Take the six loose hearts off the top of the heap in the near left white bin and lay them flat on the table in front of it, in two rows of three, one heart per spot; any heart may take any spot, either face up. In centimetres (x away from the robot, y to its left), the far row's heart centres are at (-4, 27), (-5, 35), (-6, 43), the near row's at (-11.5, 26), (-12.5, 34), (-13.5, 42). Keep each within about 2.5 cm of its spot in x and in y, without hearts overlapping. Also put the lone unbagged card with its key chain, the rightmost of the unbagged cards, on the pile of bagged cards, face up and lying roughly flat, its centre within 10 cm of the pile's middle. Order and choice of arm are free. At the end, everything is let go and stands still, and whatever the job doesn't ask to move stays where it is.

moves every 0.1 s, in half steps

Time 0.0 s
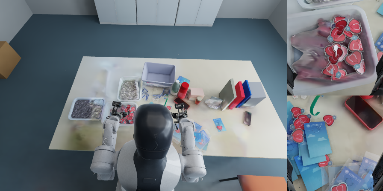C557 R576797398494558582600497510122e581795276 L455796401517558580598498480121e438790279

L498518494492506504460
L495536488482512509460
L491546486477514511460
L489548487477516511474
L489554485477516511486
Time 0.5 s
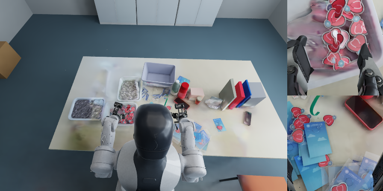C557 R576797398494558582600497510122e581795276 L454805397521571568595500470069e434790282

L487562483477516511495
L493538490486510507500e463490510
L493532490486510507500e459488514
L493538488482514509500
L493536490484510509500
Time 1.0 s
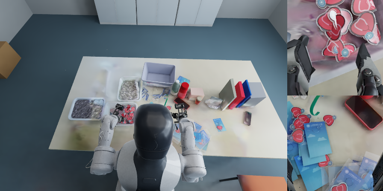C557 R576797398494558582600497510122e581795276 L452817393522583551591502459064e425787287

L496528492486508507500
L498524492486510507500e459484524
L496520496488510507500e451480525
L492518496490508509500
L496510498494504504500
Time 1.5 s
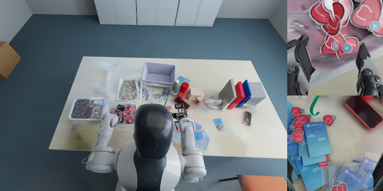C557 R576797398494558582600497510122e581795276 L451823392520589541588502452064e419785292

L500508498494504502500e469484516
L498512498492506504500e459478522
L494514498490508507500
L496514496490508505500
L498508498494506504500e471480520
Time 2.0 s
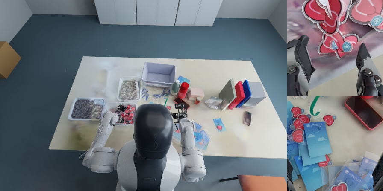C557 R576797398494558582600497510122e581795276 L451826391520592533585500447064e414781297

Le471480514
L496500502
hold
hold
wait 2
L498508500
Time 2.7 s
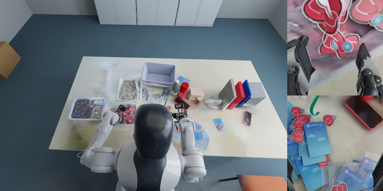C557 R576797398494558582600497510122e581795276 L451826391519593532585501447064e410779299

L500514500
L500518500
L500512500e474482507
L502512498e468478508
L496512500
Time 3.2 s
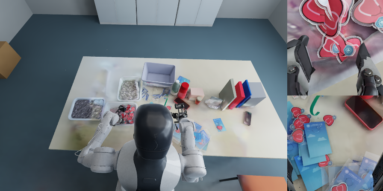C557 R576797398494558582600497510122e581795276 L451829391519593532585501447064e407777299

L500516498
L500510500
Le488490505
Le486490505
hold
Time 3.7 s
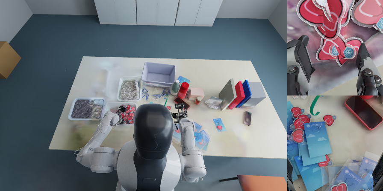C557 R576797398494558582600497510122e581795276 L451831391519593532585501447064e406775300

hold
hold
L500500498500498500460
L500500498500498500460
L500502498498500500460
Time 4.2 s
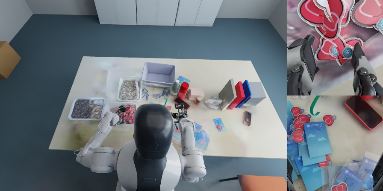C557 R576797398494558582600497510122e581795276 L451830391519593533585501447050e405775300

L500502498498500500460e484486507
L500502498500500500460e480482507
L498502498500500500460
L498494498
L498486498
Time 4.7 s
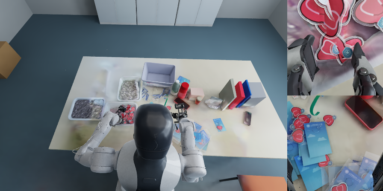C557 R576797398494558582600497510122e581795276 L451830391519593532585501447050e403773301

L502460500
L502436504e471468518
L503452510e475470517
L498480506
L504496500
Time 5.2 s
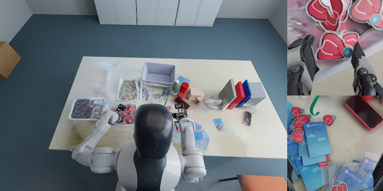C557 R576797398494558582600497510122e581795276 L451823391519593532585501447050e400769303

L502496502
L502496502
L502496502
L502496502
L502496502
hold
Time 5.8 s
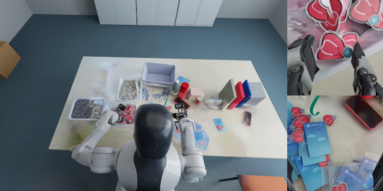C557 R576797398494558582600497510122e581795276 L451822391519593532585501447050e399769303

hold
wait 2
L515500479500502500490
L530500458500506500490
L541504444500508500490
L543504439500506500490e481486485
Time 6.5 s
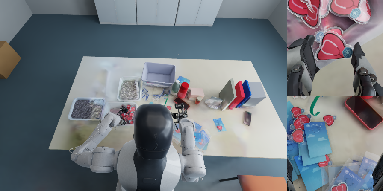C557 R576797398494558582600497510122e581795276 L457822383521592532584501445050e398769300

L545502437498506500490e479482489
L526502460498506502490
L528506462500506502490
L533512450500506502490
L544514435498508500490e493494490
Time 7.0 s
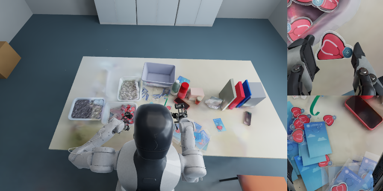C557 R576797398494558582600497510122e581795276 L466823371521593531581501441050e396768297

L530510458e490490499
L522526469500506500490
L524544469500508500490
L529558454498510500490
L520562469498508500490
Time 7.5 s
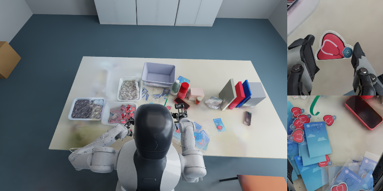C557 R576797398494558582600497510122e581795276 L473832362523592530577502436050e396768295

L511560481498506500490
L504550492
L506540492498502500490
L504532494
L504526496498502500490
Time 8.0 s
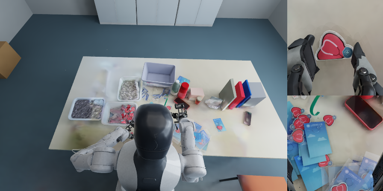C557 R576797398494558582600497510122e581795276 L474842361524593529575501434050e398771294

L502522496
L502518498
L502516498
L504518496500502498490
L504518496
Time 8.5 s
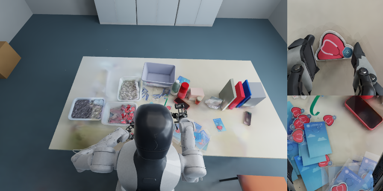C557 R576797398494558582600497510122e581795276 L474847361525592529575501434050e399771293

L502514496
L502508498
L502504498
hold
hold
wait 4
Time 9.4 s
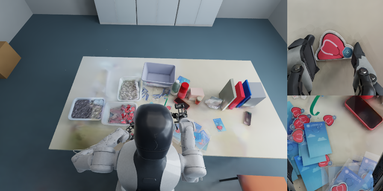C557 R576797398494558582600497510122e581795276 L474848360525593529575501433050e400772293

L500500500500500500514
L500498500500500500513
L500496500500500500510
L500496500
L498474504
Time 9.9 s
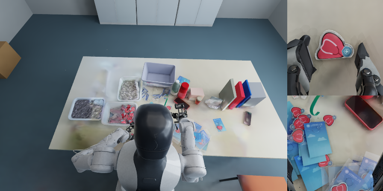C557 R576797398494558582600497510122e581795276 L474847360525593528574500433061e399771293

L496452508500502502500
L493424526502504502500
L492406539502506500500
L487404557504508500500
L484408567504508500500
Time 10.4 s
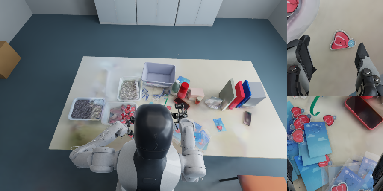C557 R576797398494558582600497510122e581795276 L473828367526593526570500429061e397768299

L480436573502506500500
L480462577504504500500
L480476571502504500500
L482484571e505482548
L482490575502502500500e507482550
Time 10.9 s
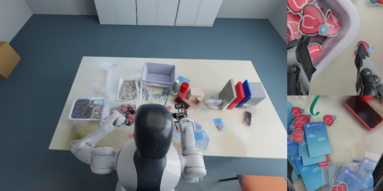C557 R576797398494558582600497510122e581795276 L468821385528593525567500426061e399765310

L478494573502504502500
L482498573500504500500
L484500573500504500500
L484498571
L484504567500502500500e518484543
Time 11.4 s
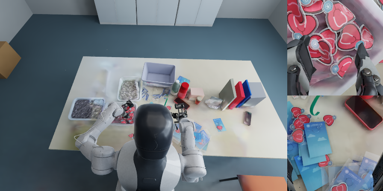C557 R576797398494558582600497510122e581795276 L464821402528593524564501423061e404764321

L487508559500504500500e516482541
L487508549
L492506539500502500500
L494504528
L495504522
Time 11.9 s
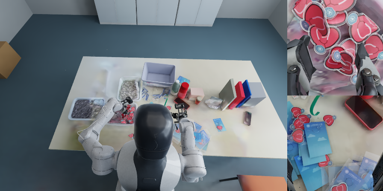C557 R576797398494558582600497510122e581795276 L461823412529593523562501421061e407761327

L497506518
L497506516500502500500
L497506514
L497504514
L497506514
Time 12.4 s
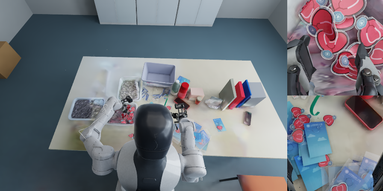C557 R576797398494558582600497510122e581795276 L461825416529593523561500421061e410761330

L497506514502502500500
L498502508
hold
hold
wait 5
L500508500
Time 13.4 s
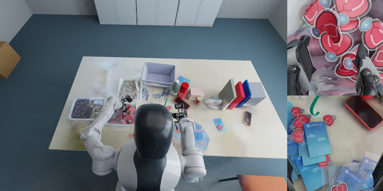C557 R576797398494558582600497510122e581795276 L460826417529593524560501420061e411761331

L500514500
L500516498
L500512498
L500512498
L500516498
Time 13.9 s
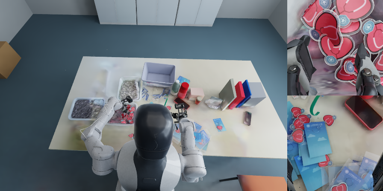C557 R576797398494558582600497510122e581795276 L461829417529593524560501420061e411762331

L500518496
L500512496
L500506498
hold
hold
hold
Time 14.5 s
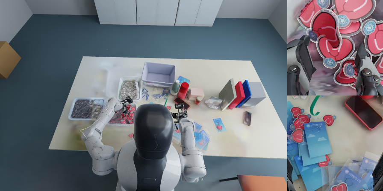C557 R576797398494558582600497510122e581795276 L461830417529593524560501420061e412762331

L498502500498500500460
L498500500498500500460
L500500498500500500460
L500502498500500500460
L500502500500500500460
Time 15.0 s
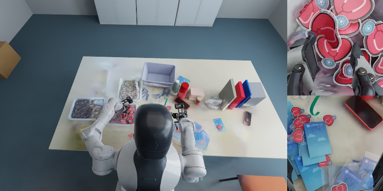C557 R576797398494558582600497510122e581795276 L461830417530593523560501420046e412762331

L498500500500500500460
L496492500
L498484500
L498460502
L500438504
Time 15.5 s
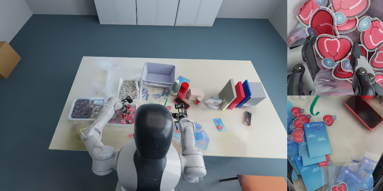C557 R576797398494558582600497510122e581795276 L461826416529593522560500420046e411761331

L500454506
L500480506
L498496502
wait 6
L499500476
L495500452
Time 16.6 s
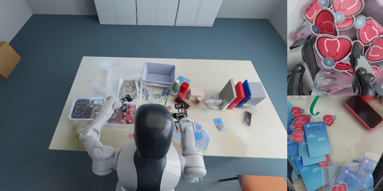C557 R576797398494558582600497510122e581795276 L460822414530593524560501420046e408760329

L492504432
L492504426
L492504428
L492504428
L492502426
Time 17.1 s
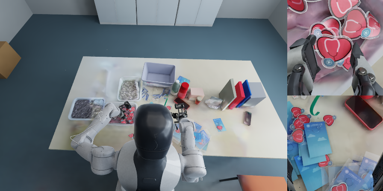C557 R576797398494558582600497510122e581795276 L458822397530593524560501420046e397759316

L492502424
L492502424
L492504424
L492504424
L490510424
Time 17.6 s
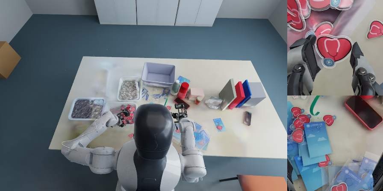C557 R576797398494558582600497510122e581795276 L456822379530592524560501420046e388753304

L490516424
L490520424
L492538438
L495556448
L495560452
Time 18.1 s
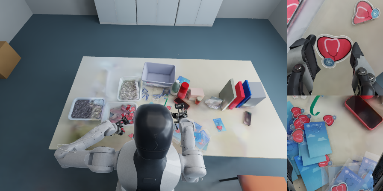C557 R576797398494558582600497510122e581795276 L455830364530592524560501420046e383748296

L496560468
L495556484
L501548490
L503538490
L504530492
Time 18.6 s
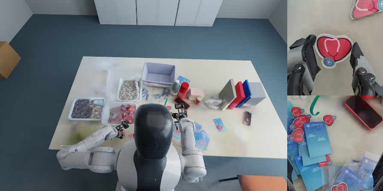C557 R576797398494558582600497510122e581795276 L454841361529593524560501420046e384751294

L502524494
L502520496
L504518496
L504518496
L504518494
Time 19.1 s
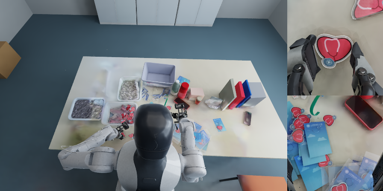C557 R576797398494558582600497510122e581795276 L453846361529593524560501420046e386754294

L502518494
L504512496
L504506498
L504502498
L502502498
L502502498
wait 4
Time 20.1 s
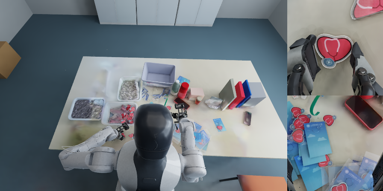C557 R576797398494558582600497510122e581795276 L454848360529593523560501420046e386755294

L500500500500500500514
L500500500500498500513
L500498500500498500511
L500496500
L502470502
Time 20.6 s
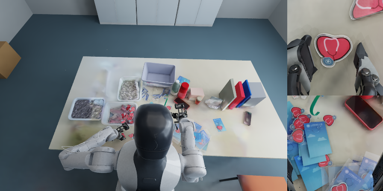C557 R576797398494558582600497510122e581795276 L454847360530593523560500420058e386754294

L502446506500496500500
L503416520502488500500
L506396530502482500500
L517398551502480500500
L524408569502478502500
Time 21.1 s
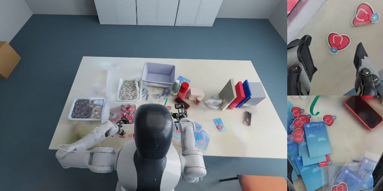C557 R576797398494558582600497510122e581795276 L456826366525593526571500430058e385751297

L532442576504482500500
L536470576504488498500
L530486570502488498500
L519490547502492498500
L516500543500492500500
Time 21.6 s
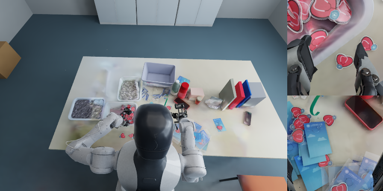C557 R576797398494558582600497510122e581795276 L462820381523593530578501437058e392760307

L517508549500490500500
L523506551502490498500
L516506541500492500500
L512504529
L509506522500494500500
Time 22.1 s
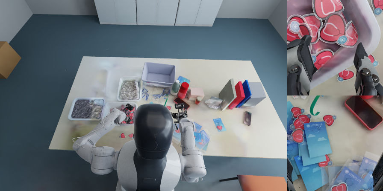C557 R576797398494558582600497510122e581795276 L467822392521593531582501443058e400764314

L505510518500494500500e507494520
L507510514500496500500e503492518
L501508514500496502500
L501508514
L505508512500496500500
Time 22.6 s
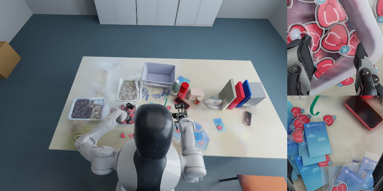C557 R576797398494558582600497510122e581795276 L468825395520593532584501445058e402764318

L505506512
L503504510500496500500
L500502506
Le494490506
Le494490506
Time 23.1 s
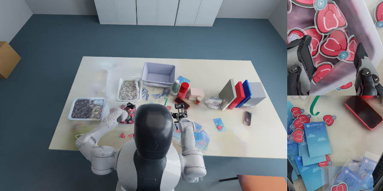C557 R576797398494558582600497510122e581795276 L469826396519593532585501447058e403765319

L494498502
L496498502
L496500500
hold
hold
hold
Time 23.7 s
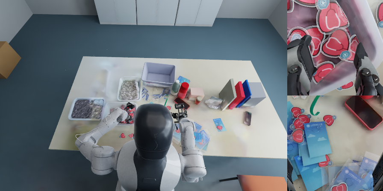C557 R576797398494558582600497510122e581795276 L469826397519593532585501447058e403764319

hold
L500508500500500500495
L498514500500500500495
L498516500
L500512498
L502512498
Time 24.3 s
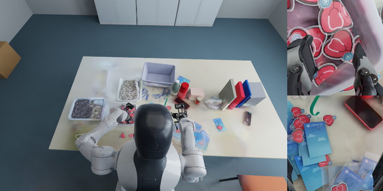C557 R576797398494558582600497510122e581795276 L468828397518593532585501448054e403764319

L504514498
L504518498
L504512498
L504506498
L504502500
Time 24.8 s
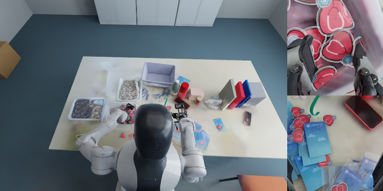C557 R576797398494558582600497510122e581795276 L468830397519593532585501448054e403765319

L504502500
L504500500
L506500498
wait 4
L500500500500500500460
L500500500500500500460
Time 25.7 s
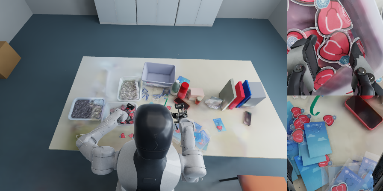C557 R576797398494558582600497510122e581795276 L468830397519593533585501447044e404765319

L500500500500500500460
L500502500500500500460
L500500500500500500460
hold
L500492500
L500484500
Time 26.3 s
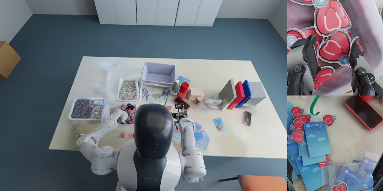C557 R576797398494558582600497510122e581795276 L469830396519593532585501447044e403765319

L498460502
L496438504
L496454508
L496482506
L496498502
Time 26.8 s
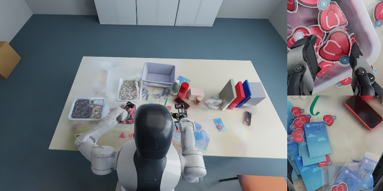C557 R576797398494558582600497510122e581795276 L469822397519593532585501447044e402763320

L496498502
L496498502
L496498502
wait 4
L481500483
L464500464500504500490
L451502451
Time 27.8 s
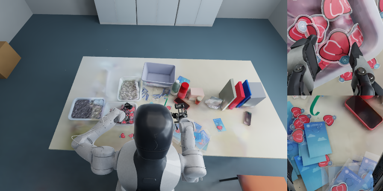C557 R576797398494558582600497510122e581795276 L463822392519593532584501446044e397760315

L449502447500506500490
L447502445500506500490
L466502466
L468502466498504500490
L461500454500506500490
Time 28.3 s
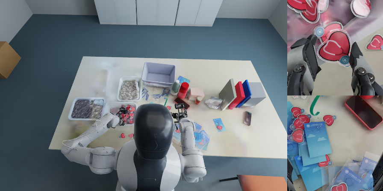C557 R576797398494558582600497510122e581795276 L453821382521592532582501443044e387752305

L443504447500504502490
L466504462
L464508462498504502490
L459510454500506500490
L445514445498506502490
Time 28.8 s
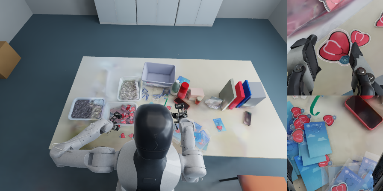C557 R576797398494558582600497510122e581795276 L443822373522592532580501440044e380739296

L464510462
L472528470498504500490
L474546467500506498490
L460560458498506502490
L474538471
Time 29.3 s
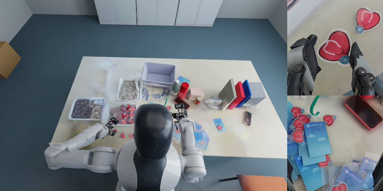C557 R576797398494558582600497510122e581795276 L435830364524592531577501436044e377730293

L489540485498502502490
L496546494500504500490
L499550490
L500542492498502498490
L502534492
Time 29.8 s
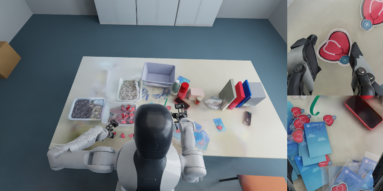C557 R576797398494558582600497510122e581795276 L432841362524593529575501434044e379736292

L500528494
L502522496
L504518496
L504518498500502500490
L504518496
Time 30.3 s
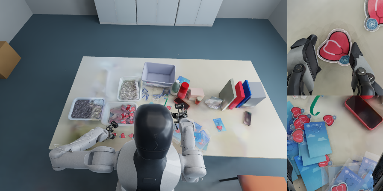C557 R576797398494558582600497510122e581795276 L432845362524593529575501434044e379739292

L504518496
L502514498
L504508498
L504504498
L504502498
L504502498
L504502498
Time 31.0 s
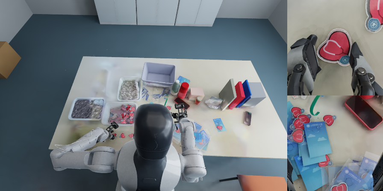C557 R576797398494558582600497510122e581795276 L432848361524593529575501434044e380741292

hold
hold
hold
hold
L500500500500502500520
L500500500500502500520
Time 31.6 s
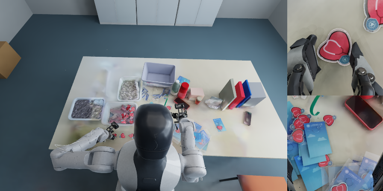C557 R576797398494558582600497510122e581795276 L432848361524593529574501433052e380741292

L498496502500500500517
L500494500
L502472504500502500500
L504450508500504500500
L513420523502512500500
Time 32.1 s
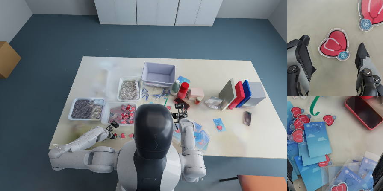C557 R576797398494558582600497510122e581795276 L434841361526593527573500431062e379738293

L522404531502520500500
L533402550502524502500
L541410558502526502500
L552436565506520498500
L550462563504516498500
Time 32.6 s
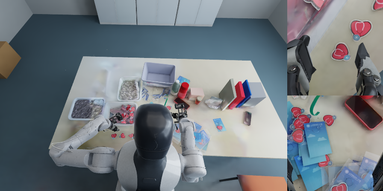C557 R576797398494558582600497510122e581795276 L443822373530593521558500418062e380739298

L549478559502516500500
L530484540504508500500
L530492538502508498500
L537498546500512500500
L551496559502514498500
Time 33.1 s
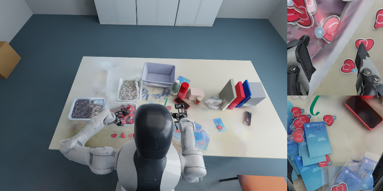C557 R576797398494558582600497510122e581795276 L453820384532593518549500413062e388751308

L532496538502508500500e532534532
L530498538500506500500e534530534
L539500548500510500500
L549498557502514500500
L530498536502508500500
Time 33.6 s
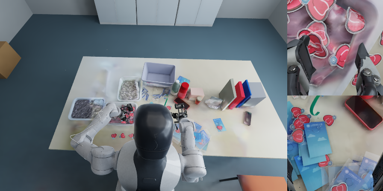C557 R576797398494558582600497510122e581795276 L463820395534593516540501409062e399759319

L526504535500508500500
L528510538500510500500
L534508540500510500500
L526506533500508500500
L517504523
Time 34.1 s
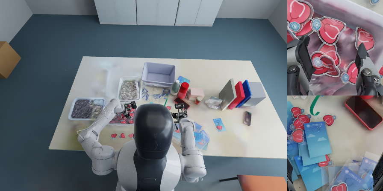C557 R576797398494558582600497510122e581795276 L469823403535593513534500406062e407761328

L513506519500504500500e511490521
L513508515500506500500e509488522
L509506514
L509506512502504500500
L509506512502506500500
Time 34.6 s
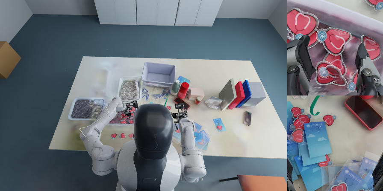C557 R576797398494558582600497510122e581795276 L472825406536593512530501405062e410760331

L507506510
L507504512500504500500
L504502508
L502500504e499488510
Le496488506
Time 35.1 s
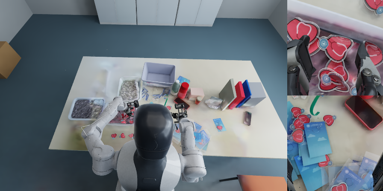C557 R576797398494558582600497510122e581795276 L475826407537592511527500404062e412759333

L494498502
L494498504
L494498502
hold
hold
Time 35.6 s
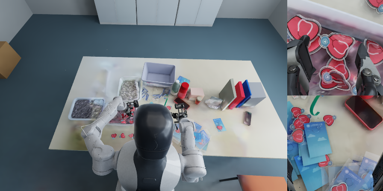C557 R576797398494558582600497510122e581795276 L474826408536593511528501404062e411759334

hold
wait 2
L500508500
L502516500
L502518498
L504514496
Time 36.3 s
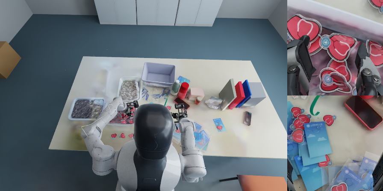C557 R576797398494558582600497510122e581795276 L473828408536593512528501404062e412759334

L502512498
L502516498
L504518498e500494506
L504512498e498490508
L498504500
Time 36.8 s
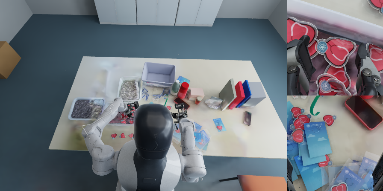C557 R576797398494558582600497510122e581795276 L474830408536592511527501404062e412758334

L496502502
hold
hold
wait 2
L500500500500500502460
L500500500500500502460
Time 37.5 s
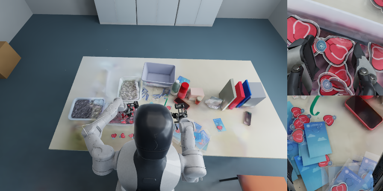C557 R576797398494558582600497510122e581795276 L474831408536593511528501404050e412758334

L502500498500500500460
L502500498500500500460
L502500498500500500460
L500500500500500500460
L500492500e492486506
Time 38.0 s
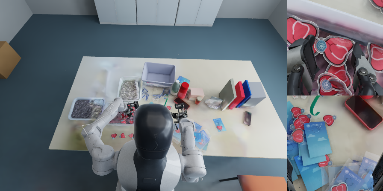C557 R576797398494558582600497510122e581795276 L474831408536593511528501404049e412758334

L500484500e490482507
L496460502
L498440502
L500456506
L498482506
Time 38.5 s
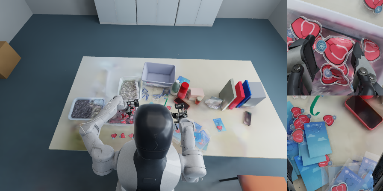C557 R576797398494558582600497510122e581795276 L474822408536593511527501404049e409754335

hold
hold
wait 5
L501500476
L499500454500498500490
L498504434
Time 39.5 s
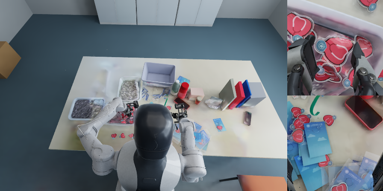C557 R576797398494558582600497510122e581795276 L474822402536593512529501404049e405754332

L498502428498498500490
L500502430
L500502430500498500490
L498502426
L498502426500498500490
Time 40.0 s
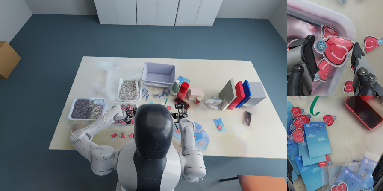C557 R576797398494558582600497510122e581795276 L473822384535593513531501405049e396753322

L500502428
L500502426
L498502426500498500490e475498455
L498502426e477498455
L500502424498498500490
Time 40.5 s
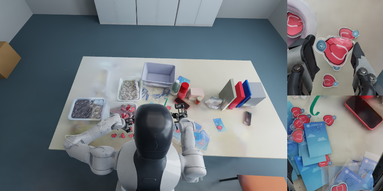C557 R576797398494558582600497510122e581795276 L473822368535593514533501406049e389751312

L500502428
L500510428500498500490
L500518426
L498522424498498500490
L499538440
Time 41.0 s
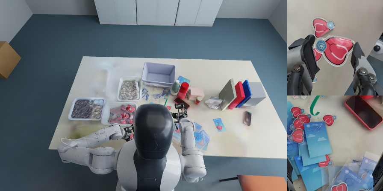C557 R576797398494558582600497510122e581795276 L473825349535593515536502407049e384747303

L499556450498496500490
L500560458
L500558470
L501552484498498498490
L501546490
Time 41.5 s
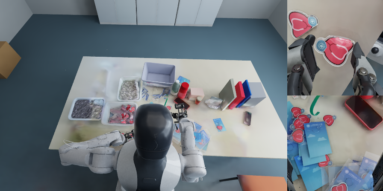C557 R576797398494558582600497510122e581795276 L472838342534593516538501408049e385751300

L502538492
L504528494498498500490
L502522496
L504520498
L502518498e508516492
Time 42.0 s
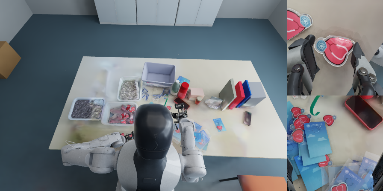C557 R576797398494558582600497510122e581795276 L472845342534593515539501408049e387754300

L504516498
L502516498
L502516498
L502512498
L504506498
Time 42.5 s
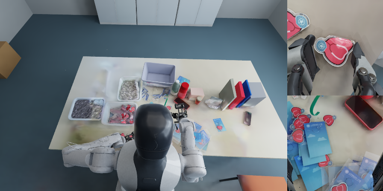C557 R576797398494558582600497510122e581795276 L472848342534593515539501408049e387756298

L504502498
hold
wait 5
L500500500500500500514
L500498500500500500513
L500496500500500500511
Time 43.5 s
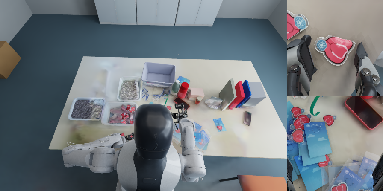C557 R576797398494558582600497510122e581795276 L473848341534593515539501408059e387756299

L500496500
L498470506500498500500
L495446512500494500500
L490418535502488500500
L487402545502484502500
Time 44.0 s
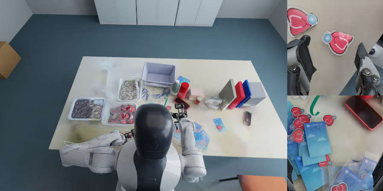C557 R576797398494558582600497510122e581795276 L472836344533593516545499411060e385752299

L482402567504482502500
L479410581504482500500
L477442585504484500500
L479470581504486500500
L478484573502486500500
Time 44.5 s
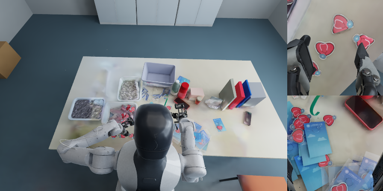C557 R576797398494558582600497510122e581795276 L467821362530593521557500418060e385748304

L487488549502492500500
L487492551502492500500e513520511
L484496563500490500500e517526515
L480498573500488500500
L487498551500492500500
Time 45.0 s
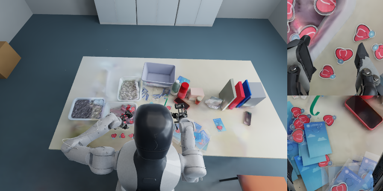C557 R576797398494558582600497510122e581795276 L462820377528593524563501423060e388752308

L487496551502492500500
L483498561500492500500
L480498573500490500500
L487498551502492500500
L487502549502492500500
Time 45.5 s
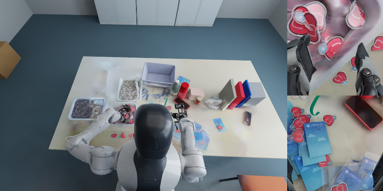C557 R576797398494558582600497510122e581795276 L459821390526593526568501427060e392755313

L485508555500490500500
L485508555500490500500
L488506543500492500500
L492504531
L495506524500496500500
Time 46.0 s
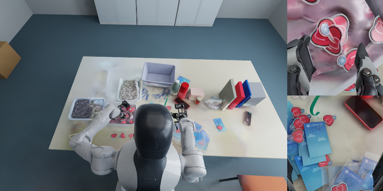C557 R576797398494558582600497510122e581795276 L456823401525593528573501432060e396757318

L495508520
L495508518500496500500
L495506516
L497504514
L497504514502498500500
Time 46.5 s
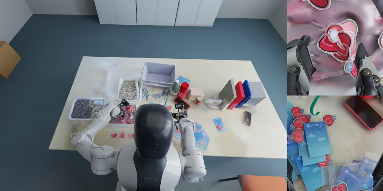C557 R576797398494558582600497510122e581795276 L455825404524593528575501433060e398758320

L497504514502496500500
L497504510
L498500506
hold
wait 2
L502506502500500500494
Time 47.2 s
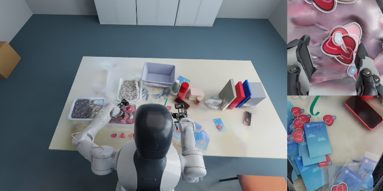C557 R576797398494558582600497510122e581795276 L454826406524593529576501434060e399759321

L502514502500500500494
L500516502
L500510500
L500512498
L500514498
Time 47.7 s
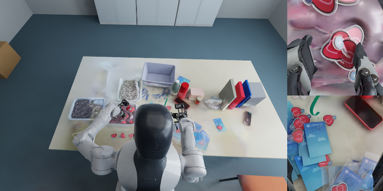C557 R576797398494558582600497510122e581795276 L454829407524593529576501435056e400760321

L500516498
L500510500
L500506498
hold
hold
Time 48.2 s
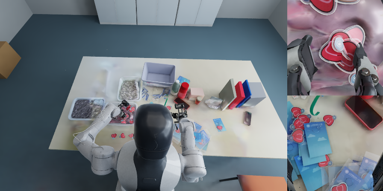C557 R576797398494558582600497510122e581795276 L454831407524593529576501435056e401760321

hold
hold
L500500500500500500460
L500500500500500500460
L498500500500500500460
L498502500500500500460
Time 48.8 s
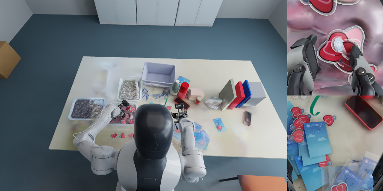C557 R576797398494558582600497510122e581795276 L455830407524593529575501434044e400760321

L498500500500500500460
hold
L500492500
L500484500
L500460500
L498438504
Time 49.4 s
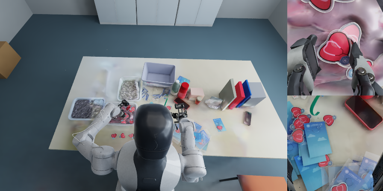C557 R576797398494558582600497510122e581795276 L455826406524593528575500434044e400759321

L498454508
L500480506
hold
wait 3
L499498474
L499498446
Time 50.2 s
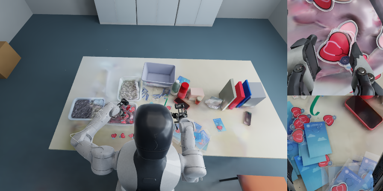C557 R576797398494558582600497510122e581795276 L454822403524593529576501435044e397757319

L498502430
L498502426
L498502426
L499502450
L499502450
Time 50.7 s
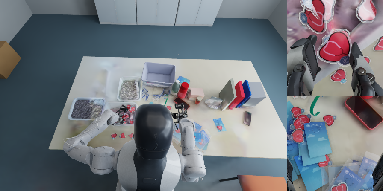C557 R576797398494558582600497510122e581795276 L454822387524593529576501434044e389753309

L498500438
L498502424
L499500448
L499500448
L498500438
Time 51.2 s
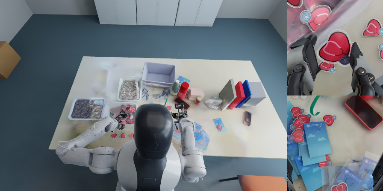C557 R576797398494558582600497510122e581795276 L454822373524592530576501435044e383746301

L498502424
L499502446e486478473
L499506446e489476475
L498508436
L498512422
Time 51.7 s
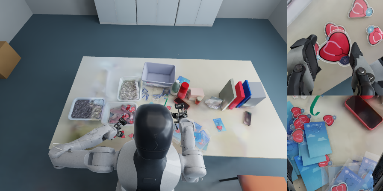C557 R576797398494558582600497510122e581795276 L453822359524592530576501435044e379738294

L497510446
L497526454496504500490
L497542454
L499554442
L498536462
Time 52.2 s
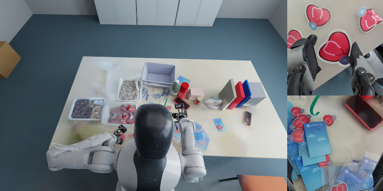C557 R576797398494558582600497510122e581795276 L453830346524593529575501433044e378734291

L499540480
L502548494
L501552488
L503542490
L502532494
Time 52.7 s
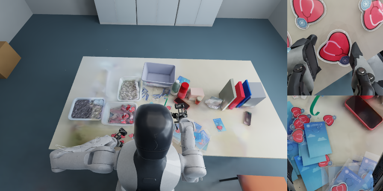C557 R576797398494558582600497510122e581795276 L452841343524593528575501434044e380740290

L504526496
L502522498
L504518496
L502516498
L504516498
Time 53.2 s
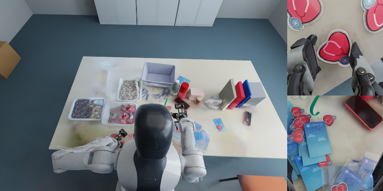C557 R576797398494558582600497510122e581795276 L452845342524593528575501434044e381744289

L502516498
L504514498
L502508498
L504504498
hold
hold
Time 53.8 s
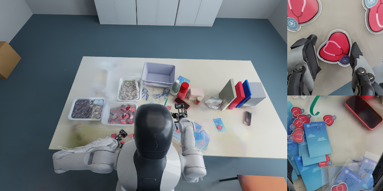C557 R576797398494558582600497510122e581795276 L452848342524593528575501434044e381745289

L502500500500500500516
L502500500500500500516
L502498500500500500514
L502496500
L502474506500504500500
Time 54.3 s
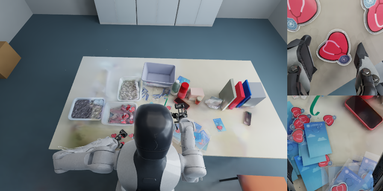C557 R576797398494558582600497510122e581795276 L453847342524593527574500433059e381745289

L503452512502506500500
L506426534502516500500
L511412545500522500500
L514406569506526500500
L516412575506528500500
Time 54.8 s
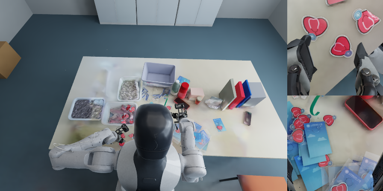C557 R576797398494558582600497510122e581795276 L456829350530593522561499421059e380739294

L517436579504524502500
L519458579504520500500
L520470575504516498500
L518482575504516500500
L522490577502516500500
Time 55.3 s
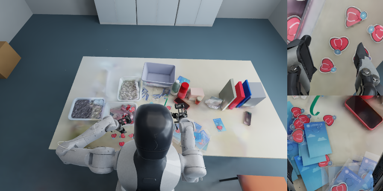C557 R576797398494558582600497510122e581795276 L460821368533593517544501410059e385748303

L522494577502516498500
L522494575502516498500
L520496573500514500500e547538553
L522496573500516500500e549532557
L522496575502516498500
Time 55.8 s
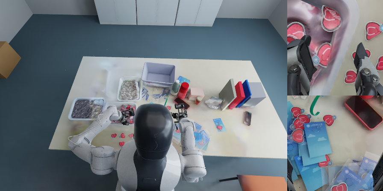C557 R576797398494558582600497510122e581795276 L465820384535593512531500405059e395758315

L520494577502516500500
L520496573500514500500
L522498575500514500500
L520500573500516500500e548482565
L520502573502516500500e550474565
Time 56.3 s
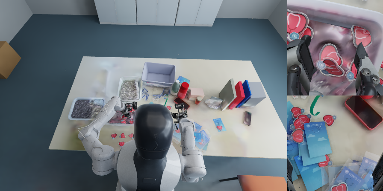C557 R576797398494558582600497510122e581795276 L471821404537593505514500401059e409757332

L514506571502514502500
L516508561500512500500
L515508549500510500500
L498506542502510506500
L496504530502508506500
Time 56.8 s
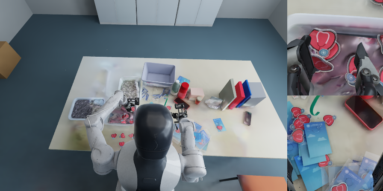C557 R576797398494558582600497510122e581795276 L475823416539592502504501400059e419744346

L495506524500506506500
L497506522500506504500
L497504520502506504500
L495504518
L499506514500504502500
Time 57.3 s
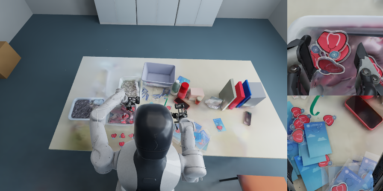C557 R576797398494558582600497510122e581795276 L476825421538592500499501400059e427735353

L501506514e547468519
L495504516502504504500
L491504513502504504500
L496500506e518490505
L496498502
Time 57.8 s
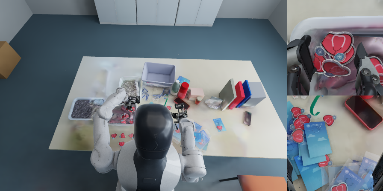C557 R576797398494558582600497510122e581795276 L476826423538592499497501400059e434731355

hold
hold
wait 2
L502508500
L502514500
L502518498
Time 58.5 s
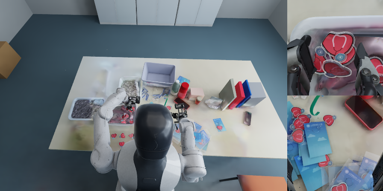C557 R576797398494558582600497510122e581795276 L476827423538593500497501400059e435731355

L500514498
L500512498
L500514500
L502516498
L500512498e516500503
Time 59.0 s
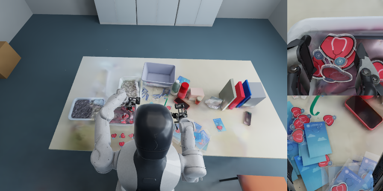C557 R576797398494558582600497510122e581795276 L477830422538592500497501400059e436733355

L500506498e512494503
L494502502
hold
hold
hold
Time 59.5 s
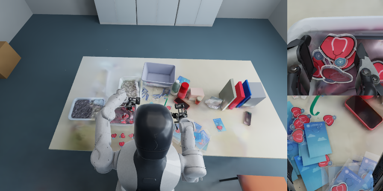C557 R576797398494558582600497510122e581795276 L476831423538593500497501400059e438733356

hold
L500500498500500500460
L500500498500500500460
L500500500500500502460
L498502502500500502460
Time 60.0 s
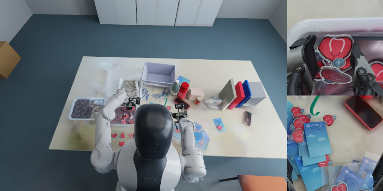C557 R576797398494558582600497510122e581795276 L476831423537593500497501400046e438732356

L498500500500500500460
L500500498500500500460
L500492498
L500484500e502478504
L500460504e492458504
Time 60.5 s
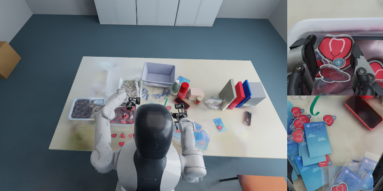C557 R576797398494558582600497510122e581795276 L477829422537593499497500400046e437730356

L496440504
L500456504
L498482504
hold
hold
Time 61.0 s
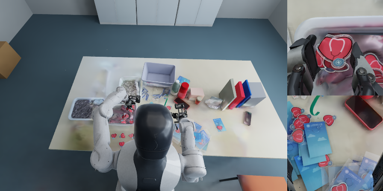C557 R576797398494558582600497510122e581795276 L476822422537593499496501400046e434723356

hold
L489500481500496500490
L478500459500494500490
L467496442498494500490
L466496436498494498490
L468496436500492498490
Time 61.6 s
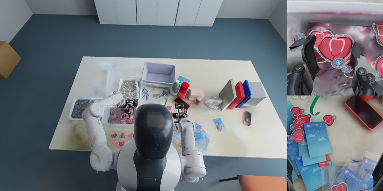C557 R576797398494558582600497510122e581795276 L470822411537593502502501400046e421715352

L468498436500492500490
L468496434498494500490
L466496434498492500490
L464498436500492500490
L466498434500492498490e437494453
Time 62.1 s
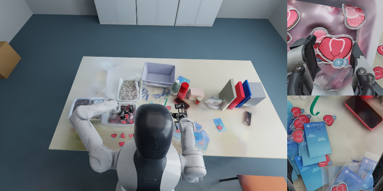C557 R576797398494558582600497510122e581795276 L462822396537593505509501400046e408709345

L466498434498492498490e437500450
L468498436498492498490
L468496438500492500490
L466498436500492500490
L468498436500492498490
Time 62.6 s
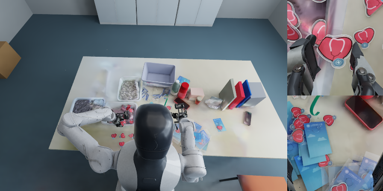C557 R576797398494558582600497510122e581795276 L452822378537593507517501401046e393709330

L466498436500492500490
L466498436500492500490e450518423
L468498436500492498490e449526415
L470498436500492498490
L470498436500492498490
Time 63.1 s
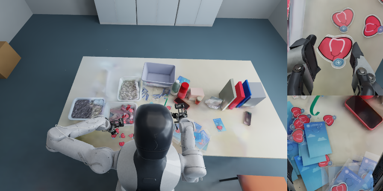C557 R576797398494558582600497510122e581795276 L443822361536593510523501403046e381713309

L470504438500492498490
L469512440500490498490
L471514440500490498490
L477532449500488498490
L482550459500488498490
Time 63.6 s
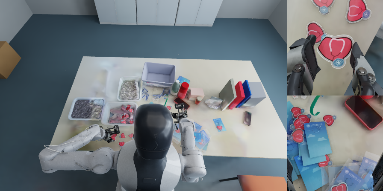C557 R576797398494558582600497510122e581795276 L436827347536592514532502405046e376722288

L482556459498490500490
L484558471498492500490
L491554484498494500490
L493548488
L495540486496500502490
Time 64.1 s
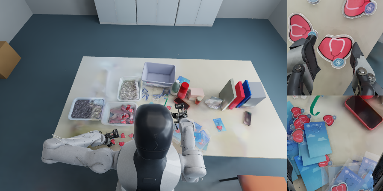C557 R576797398494558582600497510122e581795276 L434840343535592516538502408046e378718299

L495532488e506506530
L496524492498498502490e503512516
L498520494
L500518496
L498516498
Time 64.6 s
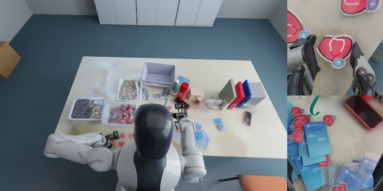C557 R576797398494558582600497510122e581795276 L433845342534593516539501408046e379719305

L498516500
L498516500
L500512498
L500506500
hold
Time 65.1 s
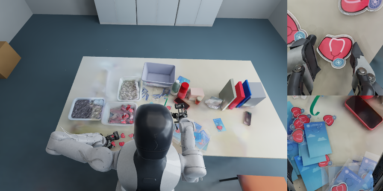C557 R576797398494558582600497510122e581795276 L433848342534593515539501408046e380720309

hold
hold
hold
L500498500500500500514
L500498500500500500513
L498498500500500500511
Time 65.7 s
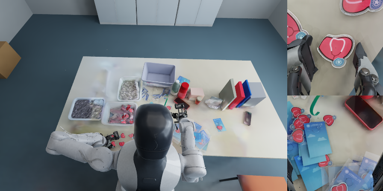C557 R576797398494558582600497510122e581795276 L433848342534593516539501408056e380720308

L500496500
L502472502
L506448504500498500500
L523422525504484496500
L540408540506472492500
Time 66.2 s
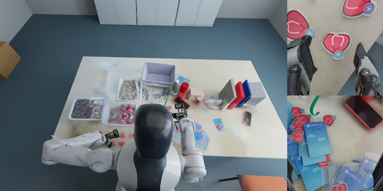C557 R576797398494558582600497510122e581795276 L435837344533593517546500411057e377720296

L553402551507466490500
L555404553510466491500
L555404551508468492500
L555406547506470492500
L544424540508476494500
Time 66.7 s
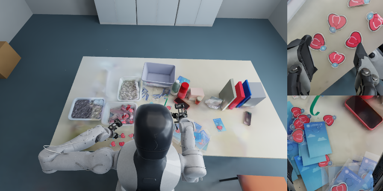C557 R576797398494558582600497510122e581795276 L447814356531589532571501430057e376722287

L536440530506484496500
L519468515502492498500
L508488506
hold
hold
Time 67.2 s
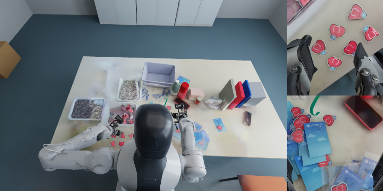C557 R576797398494558582600497510122e581794276 L451808359531588536575501434057e376721289

R524508497498502500460
R550514493494506500460
R570520490492510500460
R572522490492510500472
R573524488490508499484
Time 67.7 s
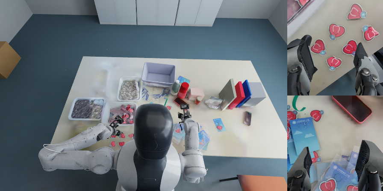C557 R589800397497561579600499504066e584794275 L451808359531588535575501434057e376721289

R546516491492504498494
R548514493494506500500
R560516493494508500500
R576520490492510498500
R548512493494506500500
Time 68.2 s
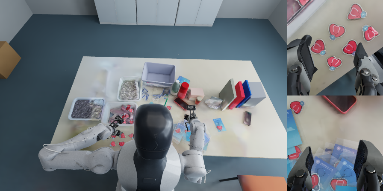C557 R603805394502566575600499498063e588793275 L451808359531588535575501434057e376721289

R550512493494506500500
R562516492494506500500e534490500
R576520490492510500500e538488502
R550512493494506498500
R548514493494506498500
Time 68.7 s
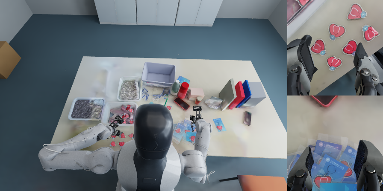C557 R616809392505570571600499493063e594791276 L451808359531588535575501434057e376721289

R562516492492508500500
R576518490492510500500
R548510495496506500500
R548512493494506500500e530486500
R560516493492506500500e538482504
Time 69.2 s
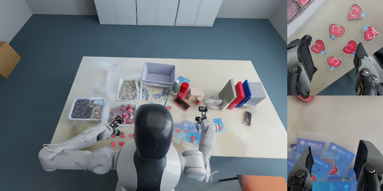C557 R628812391508574567599500488063e599789277 L451808359531588535575501434057e376721289

R578518490492508498500
R550508495496506500500
R548508495496506500500
R560514493494506500500
R576518490492510500500
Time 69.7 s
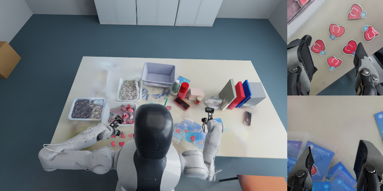C557 R645817388512579561598499482063e605786280 L451808359531588535575501434057e376721289

R548510495496506500500e528482504
R548508495496506500500e530482504
R562516490492506498500
R573522488490508499500
R548510495496506500500
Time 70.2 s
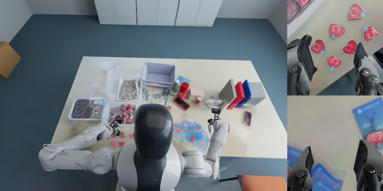C557 R659821386515582555597498476063e612782283 L451808359531588535575501434057e376721289

R546512495496506500500
R558520495494506500500
R570526492492508500500
R546516495496506500500
R540518496496506500500
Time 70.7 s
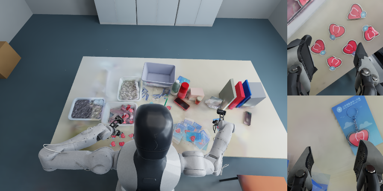C557 R671827384518584550596497471063e616778287 L451808359531588535575501434057e376721289

R544526495494506500500
R546526493492506500500
R538520496494506500500
R528512498
R520512499498504500500
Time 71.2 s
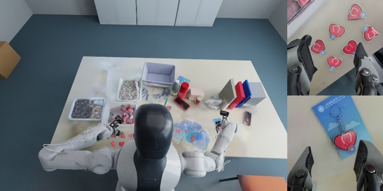C557 R680832383519587546594496467063e618775293 L451808359531588535575501434057e376721289

R518512499
R514512499498502500500
R514510499
R512508501498502498500
R512508499
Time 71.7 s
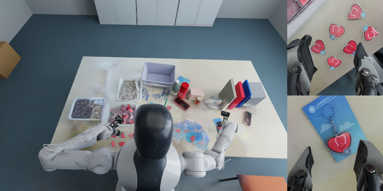C557 R683835382521588544594495465063e619774295 L451808359531588535575501434057e376721289

R512508499498502500500
R510506499
R506500502
hold
hold
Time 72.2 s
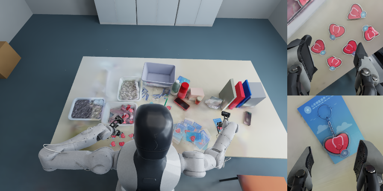C557 R684837382521588543593495464063e620773297 L451808359531588535575501434057e376721289

hold
R504516502
R504530502500502500500
R500526498
R498522500
R500524502
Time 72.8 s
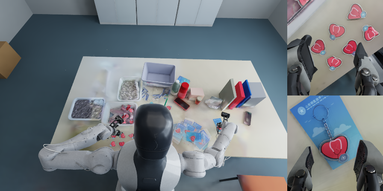C557 R686842382522588543593495463063e619772299 L451808359531588535575501434057e376721289

R498524502
R498518502
R498516500
R496516500
R496516500
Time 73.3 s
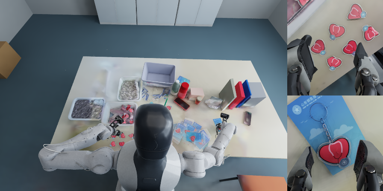C557 R686846382522588542593495463063e619772300 L451808359531588535575501434057e376721289

R496516502
R498510502
R496506500
hold
hold
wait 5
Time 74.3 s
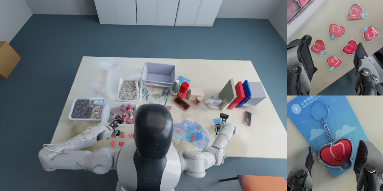C557 R686847383521588542593495463063e619772301 L451808359531588535575501434057e376721289

R500500500500502500460
R500500500500502500460
R500500500500500500460
R500500500500500500460
R500500500500500500460
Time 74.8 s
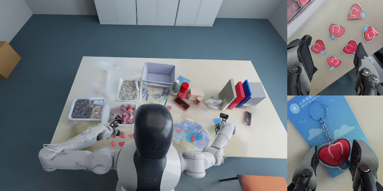C557 R686847383522588542593495463047e619772301 L451808359531588535575501434057e376721289

R500500500500500500460
R500488500
R500478500
R502444500
R504414500
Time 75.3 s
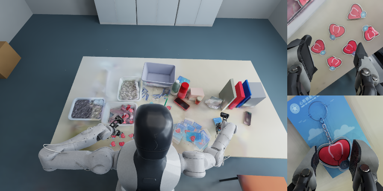C557 R685840382520588542593496463047e619773299 L451808359531588535575501434057e376721289

R508438504
R506478502
hold
hold
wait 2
R480492497500508500490
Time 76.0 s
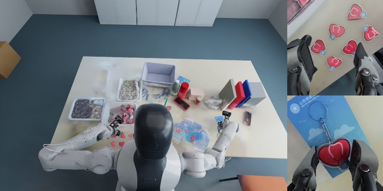C557 R686835383522588543593495463047e620772297 L451808359531588535575501434057e376721289

R458486494500514500490
R436486496500514500490
R427486492500516500490
R434486494500514500490
R432490494500514500490
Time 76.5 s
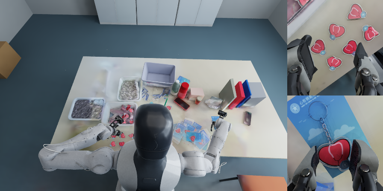C557 R671830380529588538585495448047e612781289 L451808359531588535575501434057e376721289

R429490492500516500490
R428494494502516502490
R428498494502516500490
R423500492500516500490e481514477
R424500494500514502490e489508479
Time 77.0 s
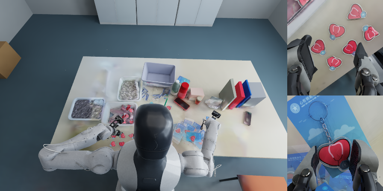C557 R654828378534588533575496434047e605786285 L451808359531588535575501434057e376721289

R427500492498514500490
R427500492500516498490
R426504494500514500490
R425504492500514502490
R423502492500516502490
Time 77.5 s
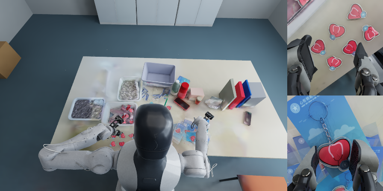C557 R637828375540588526563495422047e600789283 L451808359531588535575501434057e376721289

R426502494500516500490
R426508496506512500490
R460506496
R486504497e528486494
Re526486499
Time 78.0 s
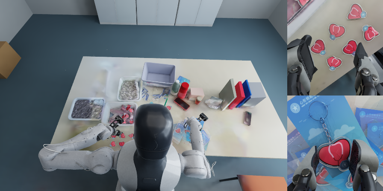C557 R625830375541587526557498418047e601788281 L451808359531588535575501434057e376721289

R504496500
hold
hold
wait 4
R480498495498488500490
R459496490498476500490
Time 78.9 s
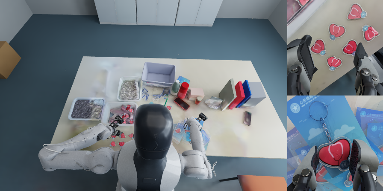C557 R623829374540587528562497421047e602788279 L451808359531588535575501434057e376721289

R443498483498470500490e464516468
R441500483496470500490e452520467
R455504489498482504490
R469514492500488502490
R473522491500488500490e463512480
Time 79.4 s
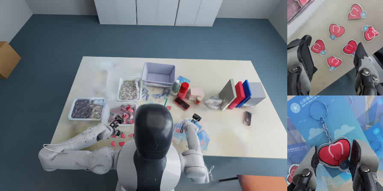C557 R612830371534588534576495436047e596790273 L451808359531588535575501434057e376721289

R471526490498488500490e457514482
R480516495
R490516497
R496516500
R494520496
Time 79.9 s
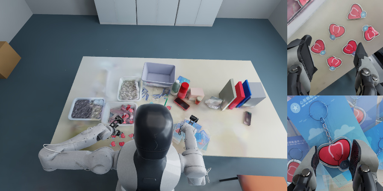C557 R608834370533588535579495439047e590792271 L451808359531588535575501434057e376721289

R494518498e470508498
R494518498e468508498
R496518498
R498516498
R500510498
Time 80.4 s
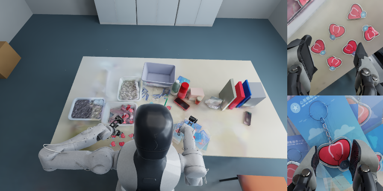C557 R607838370533588535579495439047e586793270 L451808359531588535575501434057e376721289

R498506498
hold
hold
hold
R500502500500500500516
R500500500500500500516
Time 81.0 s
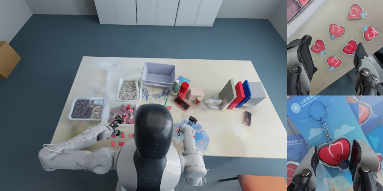C557 R607838370533588535579495439053e586793270 L451808359531588535575501434057e376721289

R500498500500500500514
R500496500
R500480500
R500462498e492502506
R496436496e492504508
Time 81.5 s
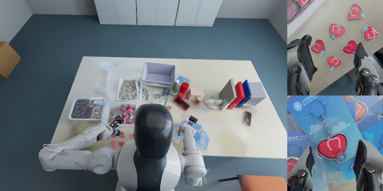C557 R607834369533588533579494439062e583793271 L451808359531588535575501434057e376721289

R490422495
R494446500
R478486499503508512500e405504525
R492498500500504506500
R498496504e500500502
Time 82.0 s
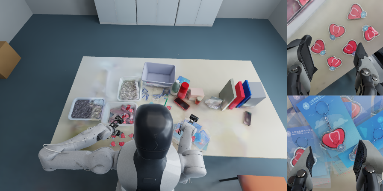C557 R606826368532588534579495439062e564795276 L451808359531588535575501434057e376721289

Re510500497
Re514500495
Re516500495
Re516500493
Re516500493
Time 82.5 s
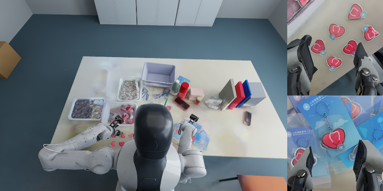C557 R606825368532588534579495438062e563795276 L451808359531588535575501434057e376721289

Re516500493
Re516500493
Re516500493
Re516500493
Re516500493
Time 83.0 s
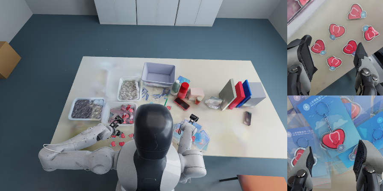C557 R606825368532588534579495438062e563795276 L451808359531588535575501434057e376721289

Re516500493
Re516500493
Re516500493
Re516500493
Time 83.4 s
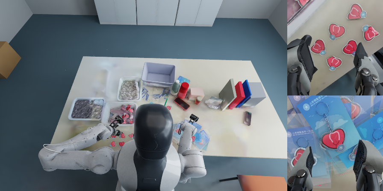C557 R606825368532588534579495438062e563795276 L451808359531588535575501434057e376721289

done
